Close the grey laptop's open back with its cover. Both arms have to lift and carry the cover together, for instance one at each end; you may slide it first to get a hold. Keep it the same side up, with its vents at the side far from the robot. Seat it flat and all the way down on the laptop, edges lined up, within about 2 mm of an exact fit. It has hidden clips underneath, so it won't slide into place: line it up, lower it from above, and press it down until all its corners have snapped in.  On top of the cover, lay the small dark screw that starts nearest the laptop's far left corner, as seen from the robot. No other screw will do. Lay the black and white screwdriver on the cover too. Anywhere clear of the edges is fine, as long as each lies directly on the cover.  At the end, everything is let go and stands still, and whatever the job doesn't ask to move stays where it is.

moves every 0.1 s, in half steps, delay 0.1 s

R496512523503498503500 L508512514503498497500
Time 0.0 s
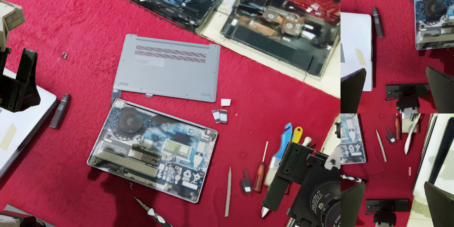C569 R553613262518589542592500460087 L428615309514590541593502463087

R490526545506498504500 L516526528506496493500
R484536567511496506500 L522536539506494489500
R478542575510498509500 L526536537507492486500
R476544576511498511500 L529532536509492484500
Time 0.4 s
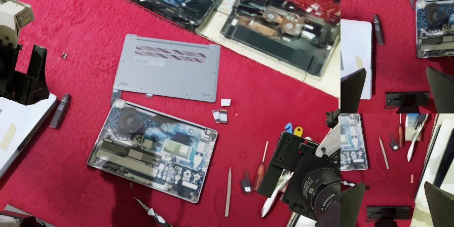C569 R552619272517586547593502463087 L430623318515588544594501467087

R478532558509498512500 L527520519505494485500
R477532556509498512500 L531518518507494484500
R477532567513498512500 L535520529510494483500
R473542578511496513500 L539528532508494482500
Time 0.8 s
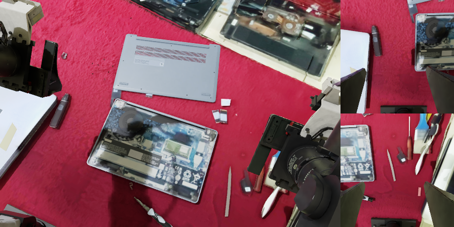C569 R551623281515584552593506464087 L432628323517586548595498470087

R474536558507496512500 L531518518505496485500
R474536558507496512500 L532520522505496485500
R475534566511496513500 L536526531506496483500
R473540578512496515500 L539536538506496483500
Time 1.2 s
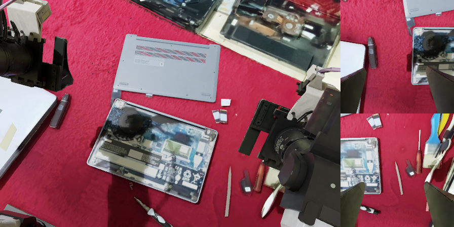C569 R549630293511582557593511466087 L436632330520582554596493474087

R473536556507496512500 L534530525502498484500
R473536556507496512500 L534536525500498485500
R472534565511496511500 L536536531502496484500
R471542578511496513500 L539542538504496483500
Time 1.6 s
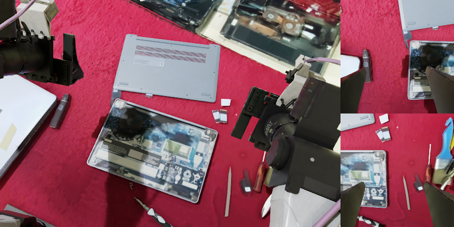C569 R547635301508579561594515468087 L439637336523578558596490476087

R473538556505496513500 L534538525499498486500
R475538555507496512500 L533538523499496486500
R474534564511496513500 L537536533504496483500
R468542575511494513500 L541542538504496483500
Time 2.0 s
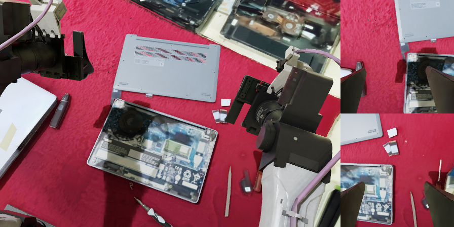C569 R545641313504575566593521471087 L443643343526574562596484479087

R470540555505494513500 L533538523499498487500
R472542554505494513500 L533538523499498487500
R474536564510494513500 L534536532505496485500
R469544575511494513500 L539544538504496483500
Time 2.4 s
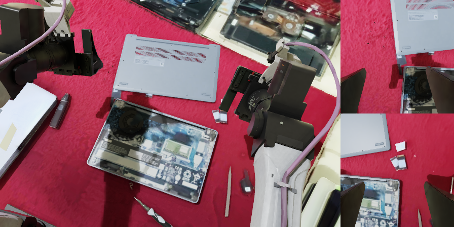C569 R543647321501573569593525473087 L446648349528570566596481480087

R469534558507494512500 L530542522499498487500
R470528559509494512500 L531542524499496487500
R472522571514494509500 L534538532503496486500
R471526585517494510500 L539544538502496484500
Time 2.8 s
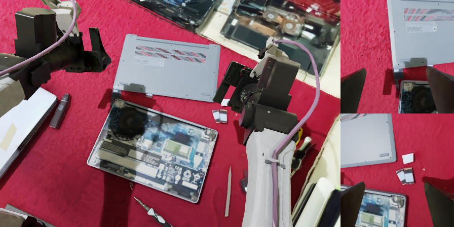C569 R540656330497571571593529475087 L449654355530566569595476482087

R475516566513494510500 L529542523497496488500
R475512568513494510500 L529542523499496487500
R475506579517494510500 L532538530503496486500
R472514591519494510500 L536548537505494485500
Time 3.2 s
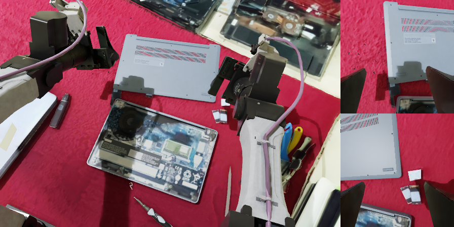C569 R538662340494567574592533478087 L452659361531562572594471484087

R471514568513494510500 L529546523500496489500
R472516565513494510500 L527546519498496490500
R476508570514494509500 L527536524502496488500
R477506572516494509500 L526534528503496490500
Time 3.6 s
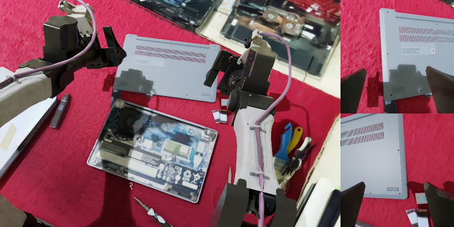C569 R536668350490563577591537481087 L456667367533558574593465486087

R474508560514494507500 L524536523501496491500
R477504550512494508500 L521526520501496493500
R480494540511494506500 L519512516501498493500
R482490537511494506500 L517506515502498495500
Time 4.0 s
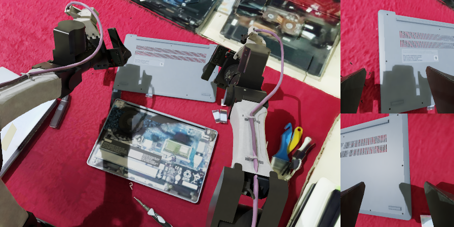C569 R535672355488561579590540483087 L458672369533558574592463487087

R482488535510494504500 L517502517504498494500
R482492535510494504500 L518500519506498493500
R481492533509494505500 L518500519504498494500
R481494533509496505500 L517502517504498494500
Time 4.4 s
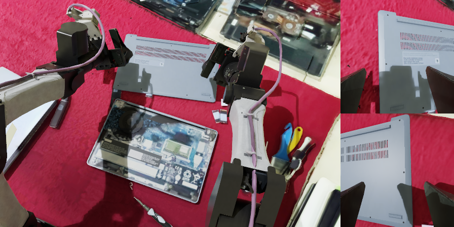C569 R534673358487559580590541485087 L458674370533557575592462488087

R481492533509496505500 L518500519505498496500
R482492531509496505500 L518496519505500496500
R483490526508496503500 L517492515505500496500
R485486521510496503500 L515484516507500495500
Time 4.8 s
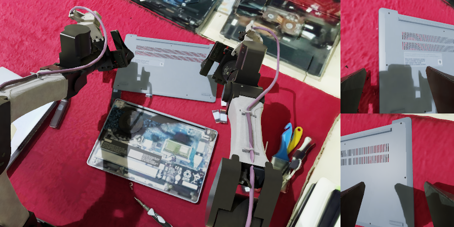C569 R534675360486558580590542485087 L459677371533557575591461489087

R487482520510496503500 L515480516507500495500
R485484517507496501500 L514482514506500498500
R486488514505496502500 L514482514506500498500
R484488515505496502500 L513484512506500498500
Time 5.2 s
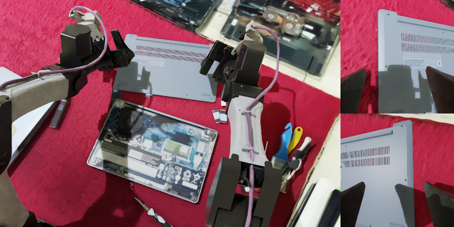C569 R533674361486557581590542486087 L460675372534555576591460489087

R488490513505496502500 L507490508
R493494509 L504498505
R498496505
hold
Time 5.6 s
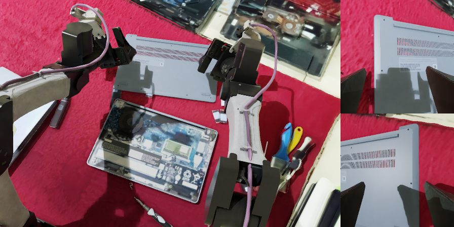C569 R532673362484556582589543488087 L460675373534555577591460488087

hold
hold
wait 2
R501508508 L507508506502502499500
R501518514502502499500 L515518511
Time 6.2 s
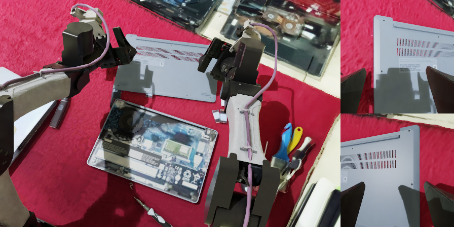C569 R532673363484555582589543488087 L461674373534553577591460488087

R499542503496502500500 L510544498496502501500
R497564486489502500500 L501566480491502504500
R494562481487502501500 L494564474488500503500
R495558476486504501500 L489562468484500504500
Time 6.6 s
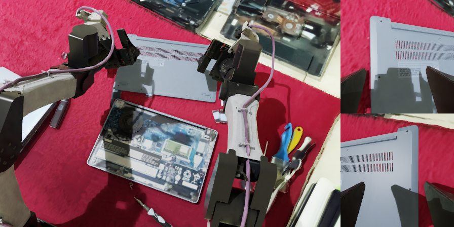C569 R531678364484555582589544488087 L463680374535554577591460487087

R495560472484504502500 L488560464481500506500
R496562469481504501500 L488558464481500506500
R490570465477502503500 L493560460480500504500
R484576461475502503500 L495566455476502505500
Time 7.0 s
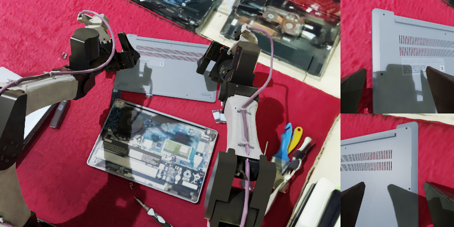C569 R531678364484555582589544488087 L463681374534555576591460488087

R470576462476498505500 L510554460479504502500
R457574463477496507500 L525538466482508498500
R444558466480492510500 L537530468485510495500
R434546468481490512500 L544526465486512493500
R434544468483490511500 L539526467486512493500
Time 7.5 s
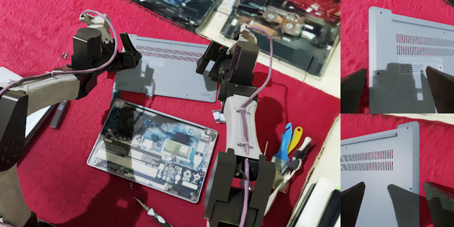C569 R530678364483556581589544489087 L465681373535556576591460488087

R431534472486488514500 L542516470489514489500
R418526472487484516500 L553504470492518486500
R408518474490480517500 L564494470496522484500
R399510478493478520500 L572484471499524481500
R399510478493478520500 L572486469497524482500
R398510476492478518500 L571488467495524483500
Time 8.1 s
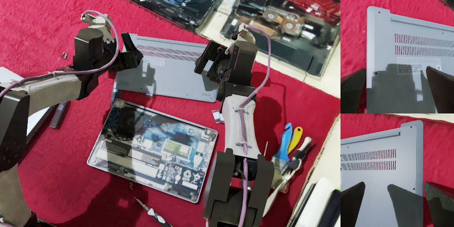C569 R530678364483555582589544488087 L465681374534555577591460488087

R400512475490478519500 L570488466495526483500
R400512475490478519500 L570488466495526483500
R398512476490478519500 L570488466495526483500
R398512476490478519500 L570488466495526483500
R400510475490478519500 L570488466495526483500
R400510475490478519500 L572488465495526483500
R400474488498476518500 L572456471501526480500
R400438499504476516500 L575424477506526478500
R400426471502480516500 L567412456503530481500
R399412447500484517500 L558400434500536483500
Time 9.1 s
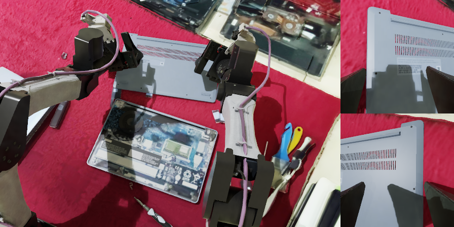C569 R529678364483556581589544487087 L465681373534555576591460488087

R400414449500484517500 L558404436502536482500
R404410442507486517500 L557412426503538480500
R405422424509488516500 L553440406499538481500
R406436415506488515500 L550458394495540483500
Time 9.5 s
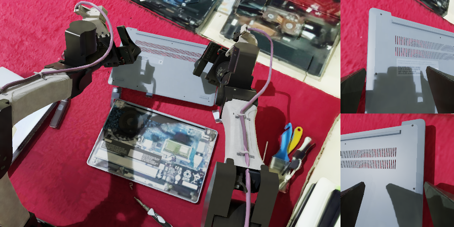C569 R528672355486556581588545484087 L464670369537553576590460484087

R410436413506488515500 L552460387496540484500
R413434412508488514500 L554460382496540484500
R414440414508488514500 L557464383496540484500
R420444413508488514500 L555468379496538484500
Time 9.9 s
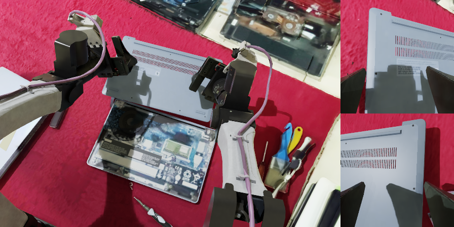C569 R526668340490556582587545481087 L463667358541553574589460480087

R423450408506488515500 L554474375496538484500
R425456414506488515500 L553476380495536483500
R427456413508488514500 L550474381497534482500
R428460410508486514500 L544476379495530483500
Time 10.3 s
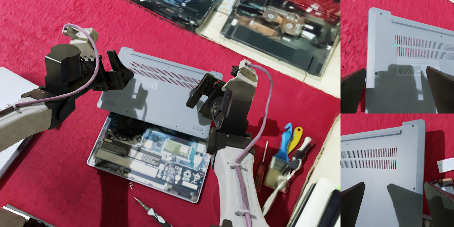C569 R524666329492555583587545478087 L462666347543553573589460477087

R430466416506486515500 L543480386495530483500
R436468416506486515500 L542484384493528483500
R440474410506486515500 L537492377491528484500
R445476416506488515500 L537494382491526484500
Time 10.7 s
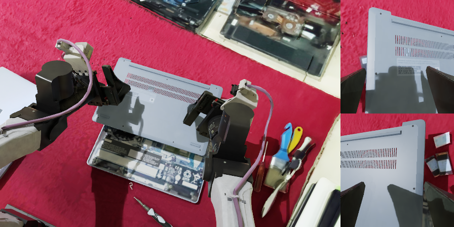C569 R523665315494555583586545477087 L460665336545553572588460475087

R445478416506488515500 L535494383491526484500
R447484411506488515500 L534498379491524484500
R448486417506486515500 L534502385490524485500
R450490428506486515500 L533506394491524482500
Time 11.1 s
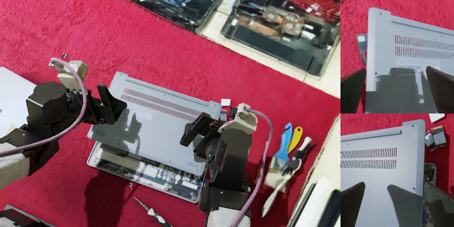C569 R521664302495555584586545476087 L459665323545552572588460474087

R451494436506486515500 L532508403491524482500
R452498439504486516500 L532512408489524483500
R456496449504486516500 L534508418491524484500
R456496455504486516500 L534508424490522485500
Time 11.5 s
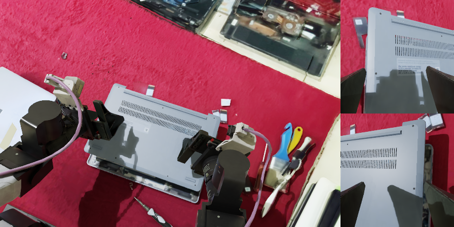C569 R520665295495554584586545476087 L458666316546552572587460473087

R457494463504486516500 L535508432490522485500
R456496470504486516500 L536508438489522483500
R455498473504486516500 L535510443489522483500
R453502474504484516500 L535512443491524482500
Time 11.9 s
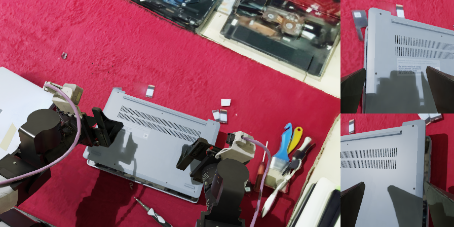C569 R520667292495554584586545476087 L458667313546552572588460473087

R453502474504484516500 L536510445493524483500
R451502474503484514500 L536508445493524483500
R451500474503484514500 L536504449491524484500
R451496481504484516500 L537500453491522484500
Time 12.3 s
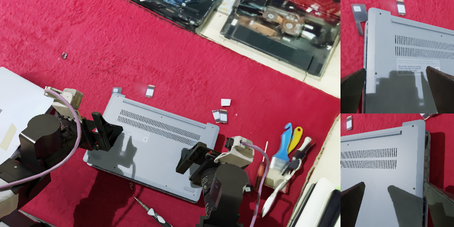C569 R519668290495554584586545476087 L457669311546552572587459473087

R452492482504484516500 L538498455491522484500
R453492484503484514500 L538498455491522484500
R453492484503484514500 L538498455491522484500
R453492484503484514500 L538498455491524484500
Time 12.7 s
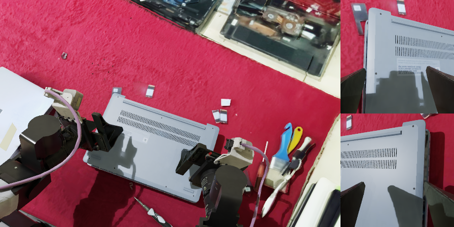C569 R519668290496554584586545476087 L458669311546552572587460473087

R451492485503484514500 L536498455491524484500
R451492485503484514500 L536498455491524484500
R451492485504484516500 L536498455491524484500
R452492482504484516500 L536498455491524484500
R450492483504482516500 L536498455491524484500
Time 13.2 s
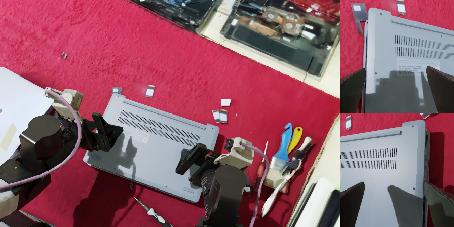C569 R519668290496554584586545476087 L458669311546552572587460473087

R452504482502482516500 L535510454490524485500
R454514482498482518500 L535524454488524485500
R453520480497482519500 L537530453488524485500
R453524480497482519500 L536534451486524486500
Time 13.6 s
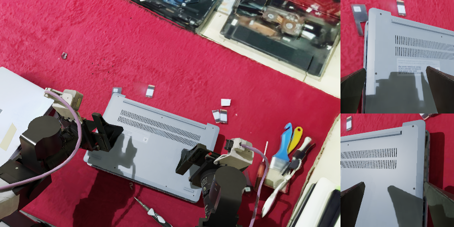C569 R519669290496554584586545476088 L458671312546551573587459473087

R453522480498482518500 L536530449486524486500
R453520480498482518500 L536528449486524486500
R453520480498482518500 L536526449486524486500
R453518480498482518500 L536526451486524486500
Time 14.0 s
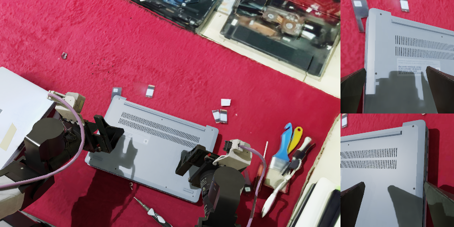C569 R519673290496554584586545476088 L457674311546552572587460473087

R453518480498482518500 L536526451488524485500
R453516480498482518500 L536524451488524485500
R454516475497482519500 L535522447484524487500
R452520472493482520500 L532522444482524488500
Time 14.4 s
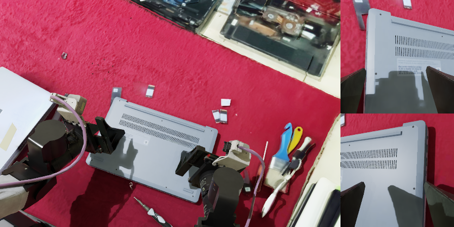C569 R519674290496554584586545476088 L458676311546552572587459473087

R453524467490482519500 L531526442480524488500
R451524468490482519500 L531526442480522488500
R451518470492482518500 L532522444482522488500
R451518470492482518500 L532520444482522488500
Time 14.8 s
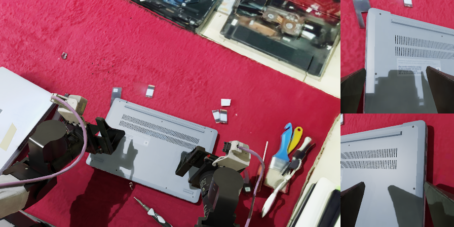C569 R519675290496555584586545475088 L458677311546552572587459474087

R451518470492482518500 L532522444482522488500
R451518470492482518500 L532520444482522488500
R451518470492482518500 L530520445482522488500
R451518470492482518500 L530520445482522488500
R451518470492482518500 L532520444483522490500
R451518470493482520500 L532520444482522488500
R469520471493488514500 L518522454486516493500
R485520474492496507500 L506522465490510497500
R501522470492498501500 L491524471492506501500
R516522465492502497500 L476524477493504505500
R521500477496502495500 L478502487497504503500
R526474490502502495500 L481474501503504501500
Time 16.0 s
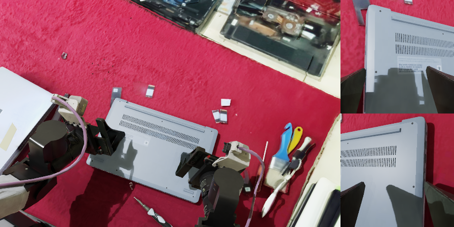C569 R520676288495557582586545474087 L456678310546555570588459474087

R522446496506500493500 L489448504506504500500
R520426501508500493500 L494430507508504499500
R512438493493498492500 L496442495497508508500
R509460484477496490500 L492464486481510518500
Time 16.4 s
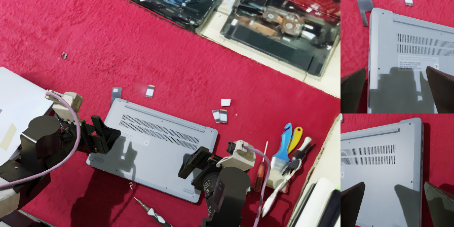C569 R521670287495560579586544472087 L455672309545558568589461475087

R504478479470494488500 L490478480475512525500
R504482479468492485500 L493480481476514527500
R502490478466492485500 L492490480474514527500
R504498477464492484500 L493498477471514529500
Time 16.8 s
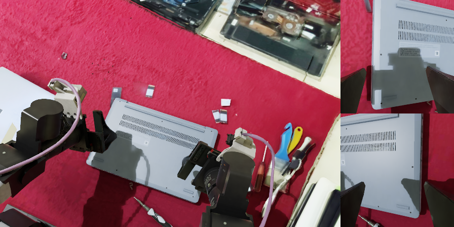C569 R519668283492577563587536467087 L453671305538577552593470478087

R504504477461492483500 L491502478471514531500
R506506476461492483500 L491502478471514531500
R505510474461492483500 L489506478471512531500
R507512474461490483500 L487510477471512531500
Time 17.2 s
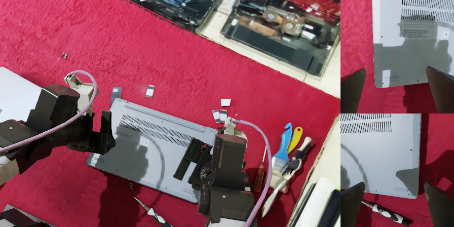C569 R517670279492591541590525463087 L452673300526591532595481477087

R507516474461490483500 L487514477470512532500
R507518474461490483500 L486516475470512532500
R509512479474492484500 L490512485482510520500
R510510483480494487500 L489510487485508517500
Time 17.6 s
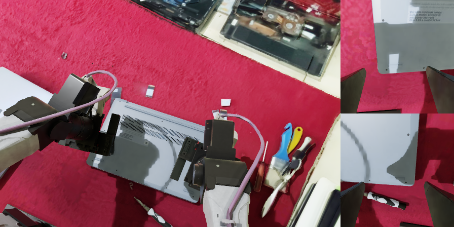C569 R515674275494598519592513463087 L451676296512598513596492475087

R510508481480494487500 L488508485485508517500
R510512481476492488500 L490512485483508517500
R509512479478492489500 L489512483485508517500
R510510481481494490500 L487510484484506515500
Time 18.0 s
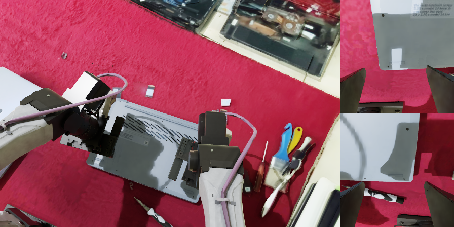C569 R515676273496600507593507464087 L450678294504600504596498473087

R508508482481492490500 L487508484484506515500
R508508482483492490500 L490508485484506515500
R509506486488494492500 L491504488491506510500
R512500487494496491500 L493502492495504504500
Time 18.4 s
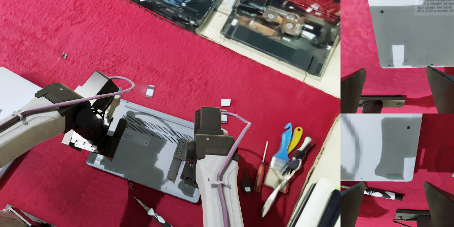C569 R514679272497600498594503465087 L450680293497600497596502471087

R513496490497496493500 L491498493
R513496489497496493500 L491498493
R511496489497496493500 L491498493
R513496489497496493500 L491498493
R510498492498496494500 L493498494
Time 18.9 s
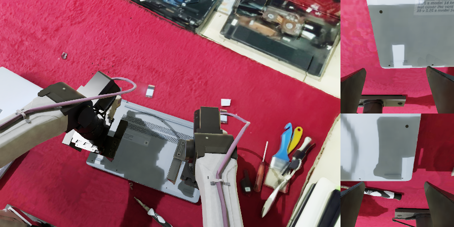C569 R515679271498600497594501466087 L450680292497600496595502470087

R507498495 L494498496
R503498497 L497498497
hold
hold
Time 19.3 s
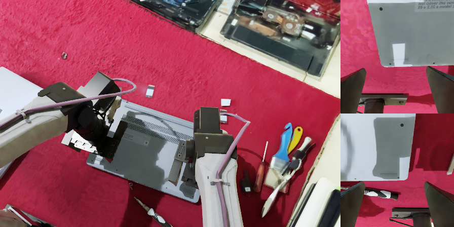C569 R516679271500600496594499467087 L449680292496600496595502469087

hold
hold
R500506500502500499460 L499508498500500500460
R500516500502500499460 L499518498500500500460
R499522496500500500460 L497524497498500501460
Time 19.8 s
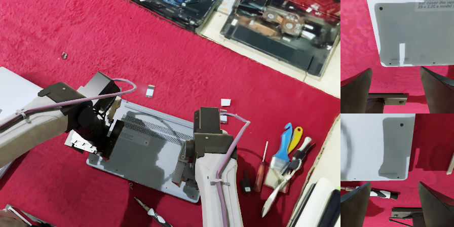C569 R516679271500600497594499467048 L449680292496600496595502469048

R499530492498500501460 L496530495499500503460
R499534487496500500460 L495534493497500503460
R499536487494500500480 L494538491497500503480
R500540483492500501500 L491542488493500505500
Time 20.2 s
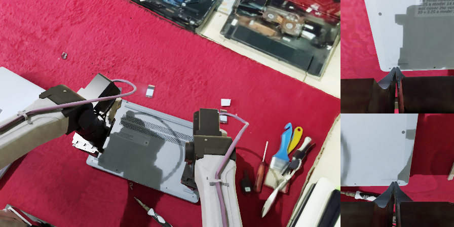C569 R516681272500600499594499467000 L450683293498600498595502469000

R500544478489500500500 L487542484490500508500
R499548470485500500500 L483542479488500509500
R499550466483500500500 L480542476489500511500
R499552460480500499500 L476544473487500511500
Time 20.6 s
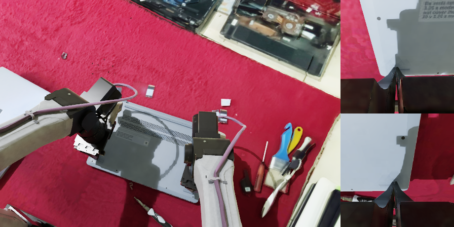C569 R515685271500600497595499468000 L449687291496600495595502469000

R500558451476500499500 L471550466484500515500
R500552452476500499500 L476544471486500514500
R500552452476500499500 L476540471486500514500
R501512476487500501500 L489504489494500507500
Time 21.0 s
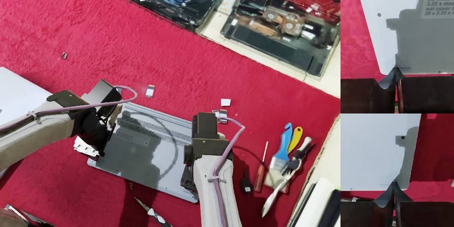C569 R515685271500600497595499468000 L448688291495600495595503469000

R501474497498502501500 L502470506502500499500
R505456513 L509452522
R509440539507502501500 L520436544507500495500
R518448566509502501500 L527444567509500494500
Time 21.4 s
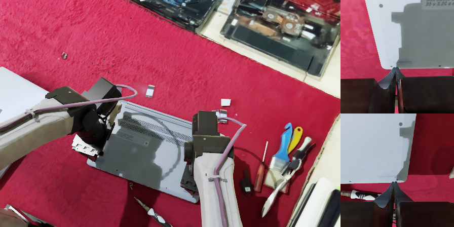C569 R516680271500600495595498468000 L449682292494600493595503468000

R523464575 L527462578505500496500
R530482581 L524480583
R536500578 L524498581
R537506582 L526504587
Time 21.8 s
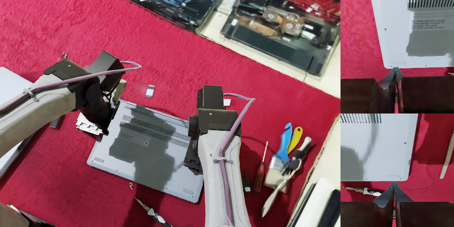C569 R518673284500600498595499469000 L454675305496600496595502469000

R538510584 L527508588
R531512556 L516508561
R531520556 L517514560
R533522562 L518518566
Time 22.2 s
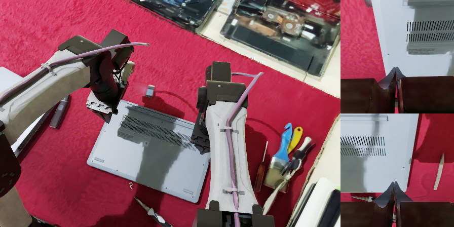C569 R521672295500600497595499469000 L457675316496600495595503468000

R537528576 L524526581
R535542566 L518540572
R534550559 L517546564
R527550535 L509546539
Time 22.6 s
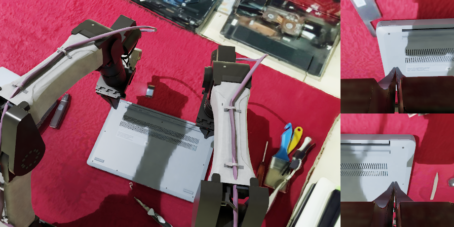C569 R525676308500600498595499469000 L462678328496600496595502468000

R521546515 L502544521
R516540502 L499540507
R515542500 L499542507
R513552490492504501500 L492550497494498502500
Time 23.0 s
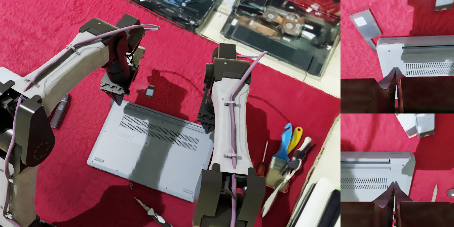C569 R526680311501600500595499469000 L463681331497600498595502468000

R512558482488504503500 L489558489491498506500
R512562480486504501500 L485562484486498508500
R511570474482504503500 L484564483484498509500
R511560478484504502500 L486554486488498507500
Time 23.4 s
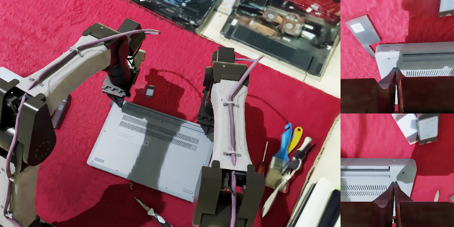C569 R526684310500600496595499469000 L462686330496600495595503468000

R511556478486504501500 L485550484488498507500
R511556478486504501500 L485552484488498507500
R509562475484504502500 L484558481487498510500
R509566473482504503500 L484560481487498510500
R510572470481504501500 L480564478485498510500
R509576468479504502500 L480570476483498511500
R508582467477504503500 L479574474481498512500
R509586464475504503500 L477578470481498512500
R509586464475504503500 L478578472481498512500
R507586465477504503500 L477578470481498512500
R507586465477504503500 L477578470481500512500
R509586462475504503500 L477578470481498512500
R509586462475504503500 L477578470481498512500
R507586465475504503500 L477578470481498512500
R509586464475504503500 L477578470481498512500
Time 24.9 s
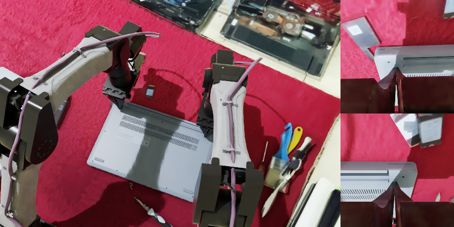C569 R526685310500600496595498469000 L462687330495600494595503468000

R509586464477504503500 L477578470481498512500
R507586465477504503500 L477578470479498513500
R505550468481500501530 L480558476483498511517
R500512474487498501530 L483538479487498510517
R489484455491484499521 L486514486490496506513
R473458444498470501500 L495492493492496501500
R462448431503458501500 L495476509497490499500
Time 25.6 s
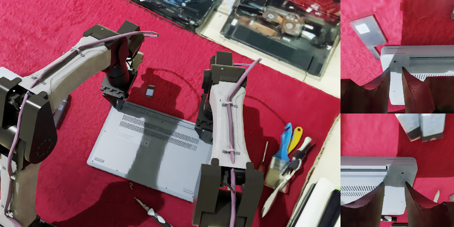C569 R524685303500600490597497475029 L459686328492599492595505468016

R455444436511452500500 L500462532507484495500
R471462454509464501500 L498472533507484495500
R474480446503464501500 L490482534505478496500
R472494436501460502500 L484488536503476497500
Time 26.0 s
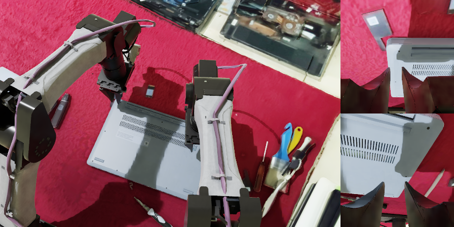C569 R516677293501600495600499499029 L458679334494600496597505474016

R475498443500466500500 L487496531503478497500
R470492445503464501500 L485506532501476497500
R469494439503462501500 L483512533499474498500
R475496443501468502500 L486514529499478498500
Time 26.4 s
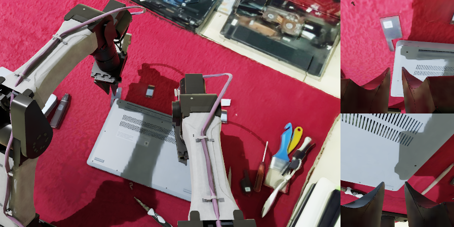C569 R511676285502600495599499516029 L456676338496600499598504483016

R473498442501466502500 L482516531500476500500
R470502436501462502500 L480518532498474501500
R473504444501468502500 L483520528498478501500
R471502443501464502500 L480522532498476501500
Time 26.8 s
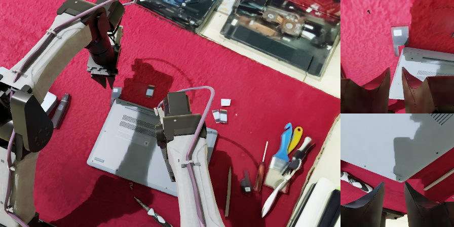C569 R505675275502600496594499535029 L453676343497600500600503493016

R468506435501462502500 L478522532499474498500
R473506442498468501500 L481522529500478500500
R471508443501466502500 L480524530498476501500
R471512438501466502500 L478526532498474501500
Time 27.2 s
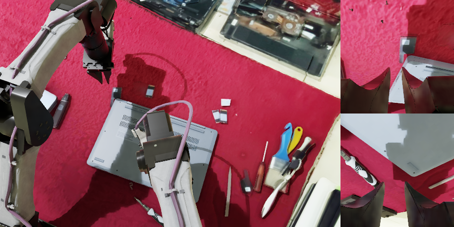C569 R500675266503600497586499551029 L449676347497600500600503502016

R474510441498470501500 L481528529500476500500
R477512449501472502500 L478530526498478501500
R482516455501476502500 L481530523498480501500
R483518453498478501500 L484532524498482501500
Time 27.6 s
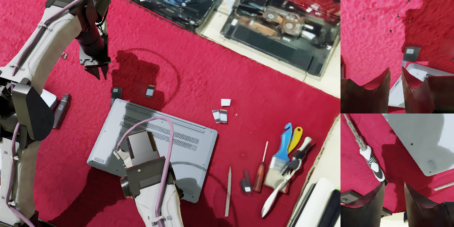C569 R495677257503600498576499566029 L446678350498600501599502512016

R484516461498480501500 L484532519498482501500
R487514468498484501500 L487528516498484501500
R494510479498490501500 L489524511499488503500
R495512483499494503500 L492526512499490503500
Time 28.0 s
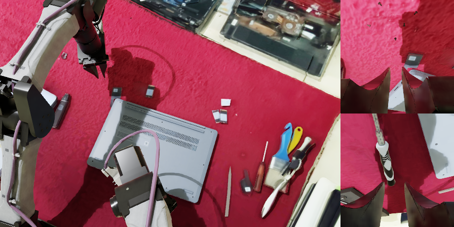C569 R492678252503600498569499573029 L444679352498600501599502517016

R496514480499494503500 L493528514499490503500
R495514476498492501500 L491530514498490501500
R493514477498492501500 L489532515498488501500
R494516479499492503500 L489530515498488501500
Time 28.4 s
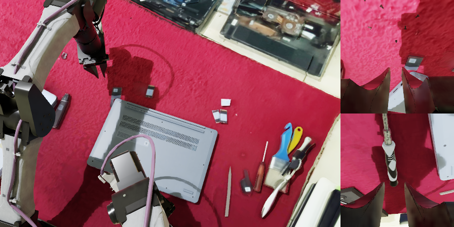C569 R491679250503600498566499576029 L444681352497600500598503519016

R497514482 L491528516501490502500
R499510486 L494524513501492502500
R498508490 L496522510501494502500
R498508490 L495522509498494501500
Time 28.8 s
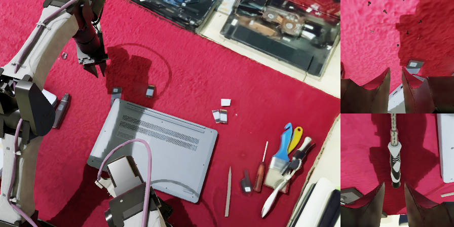C569 R490679249503600499564499577029 L443681353497600501598502521016

R500508489 L494522507498494501500
R500508489 L494522507498494501500
R499506492 L495520504
R499504496 L497514503
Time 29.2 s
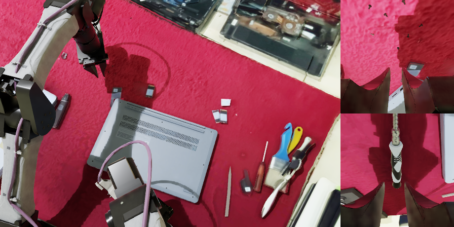C569 R491680248503600498564499577029 L443683354497600500597503523016

L498508501
hold
hold
hold
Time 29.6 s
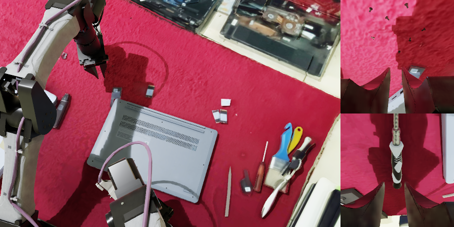C569 R491681248503600499564499577029 L443684354497600500597503523016

R501508502500498500500 L502508510
R504516505 L506518519
R505516502 L506518515
R506522500 L501522504
R506526500 L501518497
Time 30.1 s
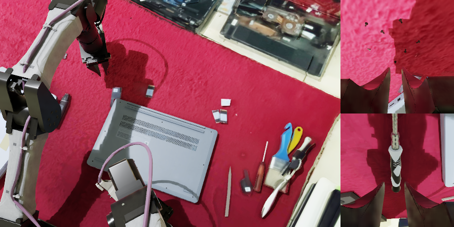C569 R490682248502600500563498578029 L443687357497600501597502524016

R507528497 L500514494
R507528495495500498500 L499518492
R507526495494500496500 L499516487
R507526495492500497500 L498514490
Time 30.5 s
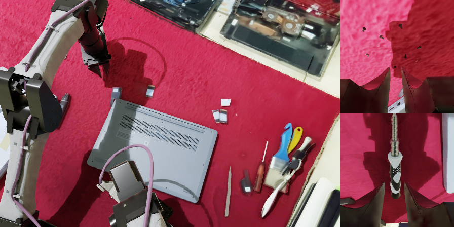C569 R490686248502600501563498578029 L443690358497600501597502524016

R507524497494500496500 L499510492
R507522497495500498500 L499506492
R507516497 L499504492
R507514495495500498500 L498502490
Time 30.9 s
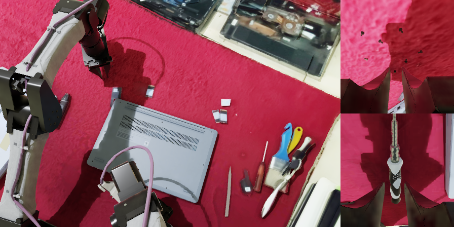C569 R490687248502600501563498578029 L443692358497600501597503524016

R506512498495500498500 L499498492
R506510498495500498500 L501498491
R506510498495500498500 L499498492
R506510498495500498500 L499498492
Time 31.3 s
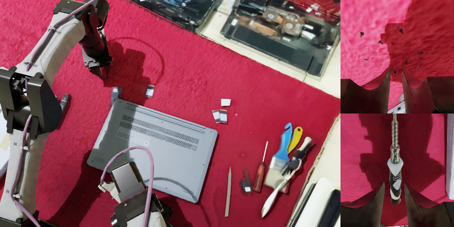C569 R491688248502600500562498578029 L443692358497600501597503524016

R504506499 L499498492
R504504500 L499498492
R503500501 L499498492
L500498494
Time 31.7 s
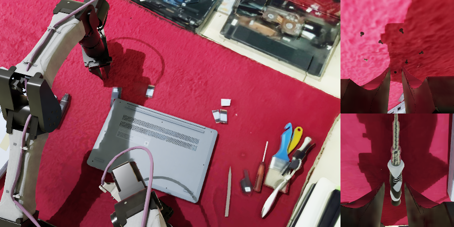C569 R491689248503600499562499578029 L443692357497600501597503524016

L500498494
L500498494
R500500500500500500470 L500498494498502501484
R500500500500500500470 L500498496498502501484
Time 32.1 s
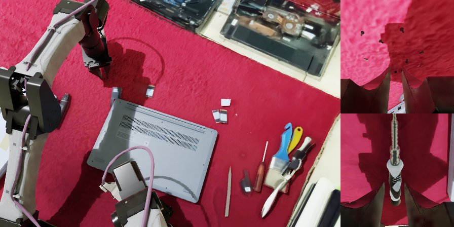C569 R491689248503600499562499578015 L443692357497600500597502524006

R500500500500500500486 L499498498500502500494
R500500500500500500486
R500500500500500500486
hold
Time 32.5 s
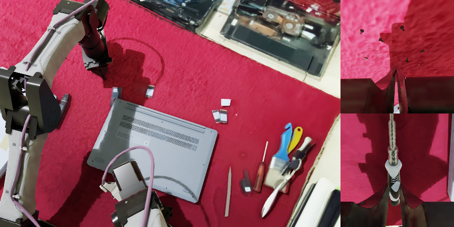C569 R491689248503600499562499578015 L443692357497600500597503524002

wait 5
R500480500 L501478502
R500460500 L501458502
R502434521503510501490 L509434494504502500498
R498412550510518504490 L517426493508506499498
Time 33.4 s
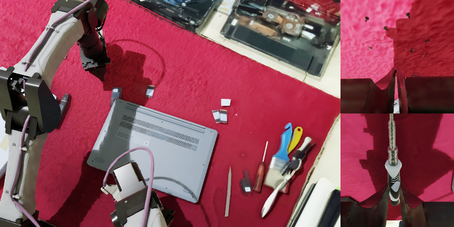C569 R493684247505600493564502577015 L442687354496600497597505523002

R501424568513530506490 L525438464507510497498
R505446571512536504490 L535436447511516496498
R504468554510534503490 L536442451511516496498
R508482548504534500490 L541454445509518494498
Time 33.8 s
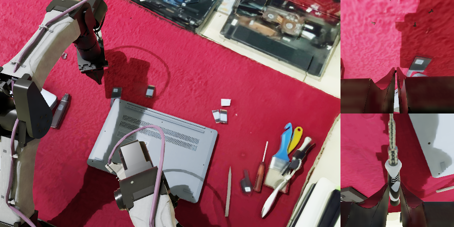C569 R494677256503600497574500567015 L444681346495600497598505517002

R511484549503538501490 L538474440507518495498
R508486548504534500490 L532482444503514497498
R507488551504536500490 L537478442505516496498
R508488553503540501490 L538478440507516495498
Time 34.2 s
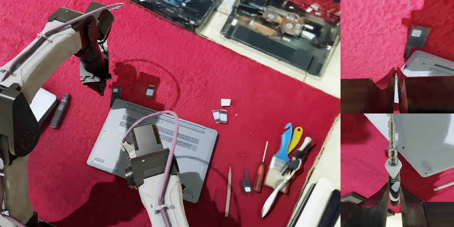C569 R497676263503600497584500555015 L448680336495600498599505509002

R508488548504536500490 L535478447507514495498
R509490550504538500490 L538478444507516495498
R509490555504540499490 L538484440506518493498
R509492550502536499490 L534486445504516494498
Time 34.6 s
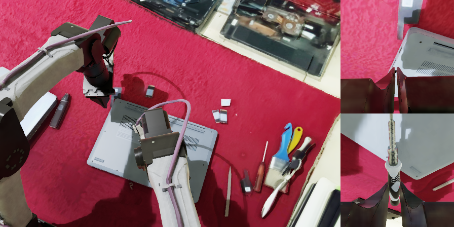C569 R500676272502600496593499536015 L452679323495600498600505499002

R511494549502538499490 L538486444504516494498
R511494554504540499490 L540488439504516494498
R509494550504536500490 L536490445504514494498
R508498546504536499490 L538494448506514493498
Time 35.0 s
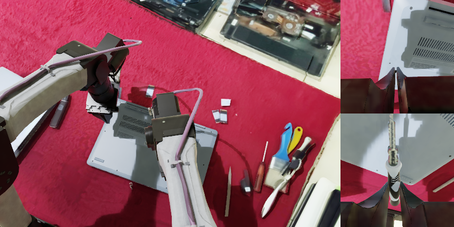C569 R503677279502600496598499522015 L456680313494600498599505491002

R509500544504534499490 L533498454506512493498
R507502545504532499490 L533500453502510495498
R508500536504528499490 L529498465502508495498
R505506528504522499490 L524502480504504494498
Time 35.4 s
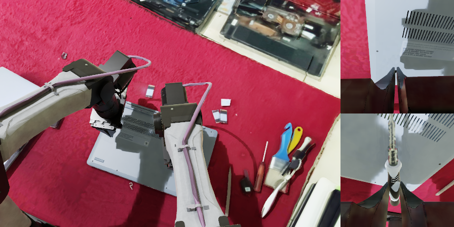C569 R505679285501600496600499508015 L458681305494600499598505483002

R503512523504518499490 L522506489504500494498
R501514519502514499490 L521508494504498494498
R502512521504512499490 L520506496504498494498
R500510517504508499490 L521506498504498494498
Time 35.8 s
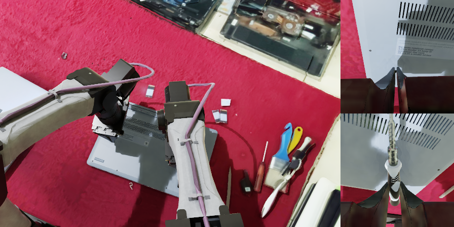C569 R505682286501600495600499502015 L459685303495600500598505482002

R500510515504506500490 L519506499504498494498
R499508513504506499490 L518504502502498495498
R499510509502506499490 L518502502502498495498
R500514504 L519504503502498495498
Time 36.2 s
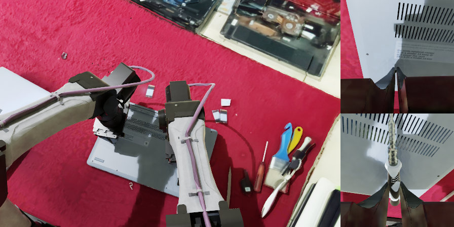C569 R505683287501600496600499501015 L459686303495600500598505482002

R500510504 L516504502
R500508500 L515502500
R501506497 L515500500
R501506497 L518498502
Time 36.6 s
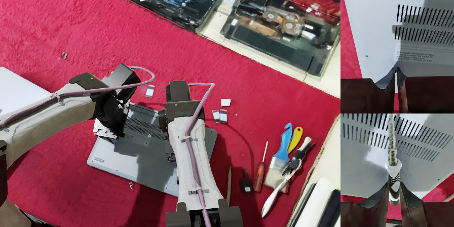C569 R505684288501600497600499501015 L459687303496600501598504482002

R501506497 L518498502
R501506497 L518498502
R501504497 L516498502
L512498504
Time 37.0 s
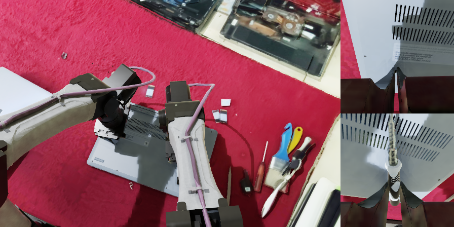C569 R505684288501600496600499500015 L460687303496600501598504482002

L510498504
L509498505
L506498504
L506498504
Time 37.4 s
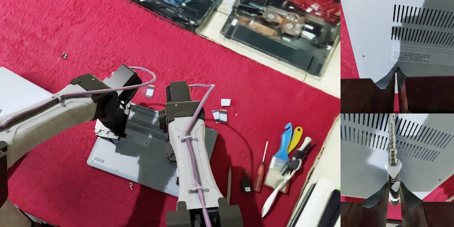C569 R505684288501600496600499499015 L460686303496600501598504483002

L506498504
L503500503
hold
hold
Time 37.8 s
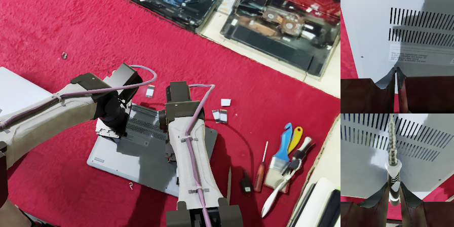C569 R505684288501600496600499499015 L461686304497600502598503483002

hold
hold
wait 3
R500500500500500500515 L498500501500500500515
R500500500500500500515 L500500500500500500515
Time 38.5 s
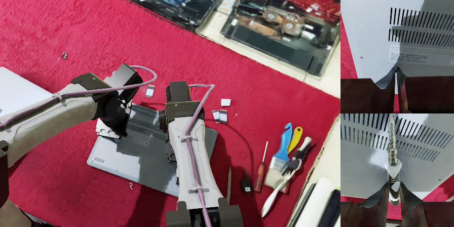C569 R505684288501600496600499499022 L461686304497600502598503483010

R500500500500500500513 L500500500500500500511
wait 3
R500494500 L500492500
R500486500 L498486501
R498456501 L500456500
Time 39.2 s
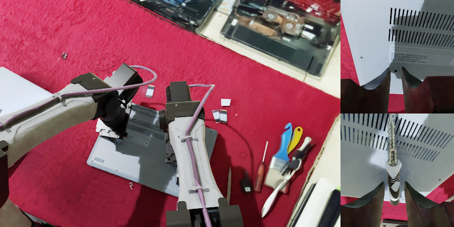C569 R505684287501600495600499499029 L461685304497600502598503483016

R499426503 L499426498
R515394511509500501500 L484400509
R531376513515500500500 L471384520507500495500
R552376505518498502500 L451386528509500494500
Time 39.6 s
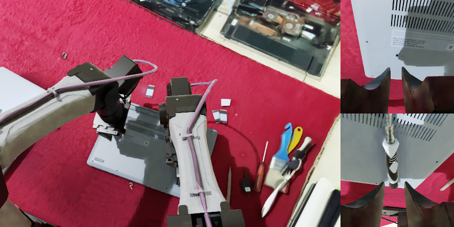C569 R509673284502599489600498496029 L459673304495600498598505483016

R565382500520496501500 L433398537510500494500
R544416502516494502500 L448434525509502494500
R523446508513492501500 L470460512507506495500
R502466510513490499500 L487476499503506497500
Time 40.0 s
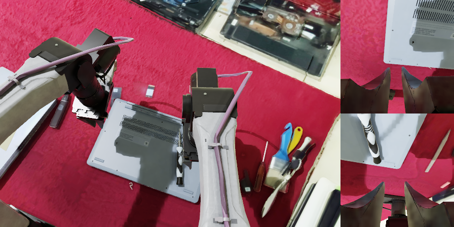C569 R516664283501600492600499495029 L452665309497600501599504484016

R499470509511492500500 L494478496
R499470509511494500500 L495478498
R499470507511494500500 L495480498
R499472507511496500500 L495482498
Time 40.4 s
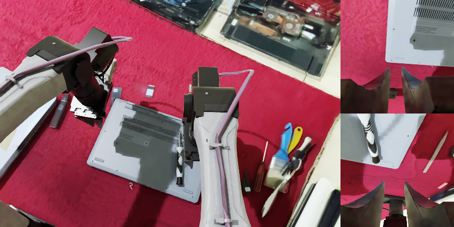C569 R516662284501600494600499498029 L452663308497600501598503482016

R498478505508498499500 L496486500
R497488503 L496494501
hold
hold
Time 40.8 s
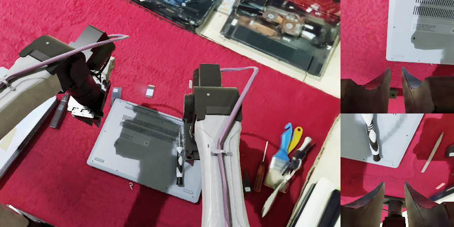C569 R516660284501600498600499498029 L452662308498600502598502482016

hold
hold
hold
hold
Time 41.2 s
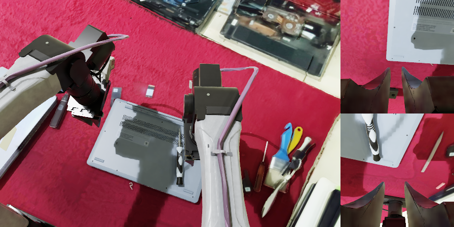C569 R516660284501600498600499498029 L452662308498600502598502482016

hold
hold
hold
hold
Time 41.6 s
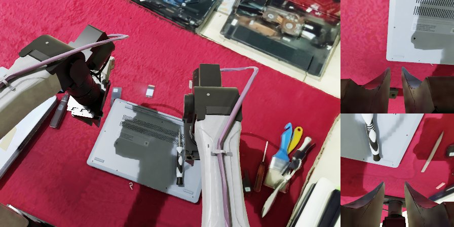C569 R516660284501600497600499498029 L452662308498600502598502482016

hold
hold
hold
hold
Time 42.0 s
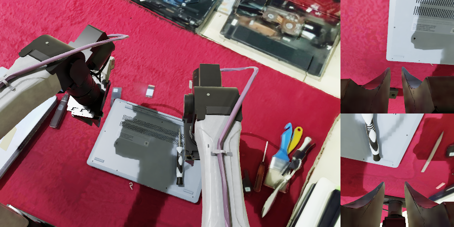C569 R516660284501600497600499498029 L452662308498600502598502482016

done
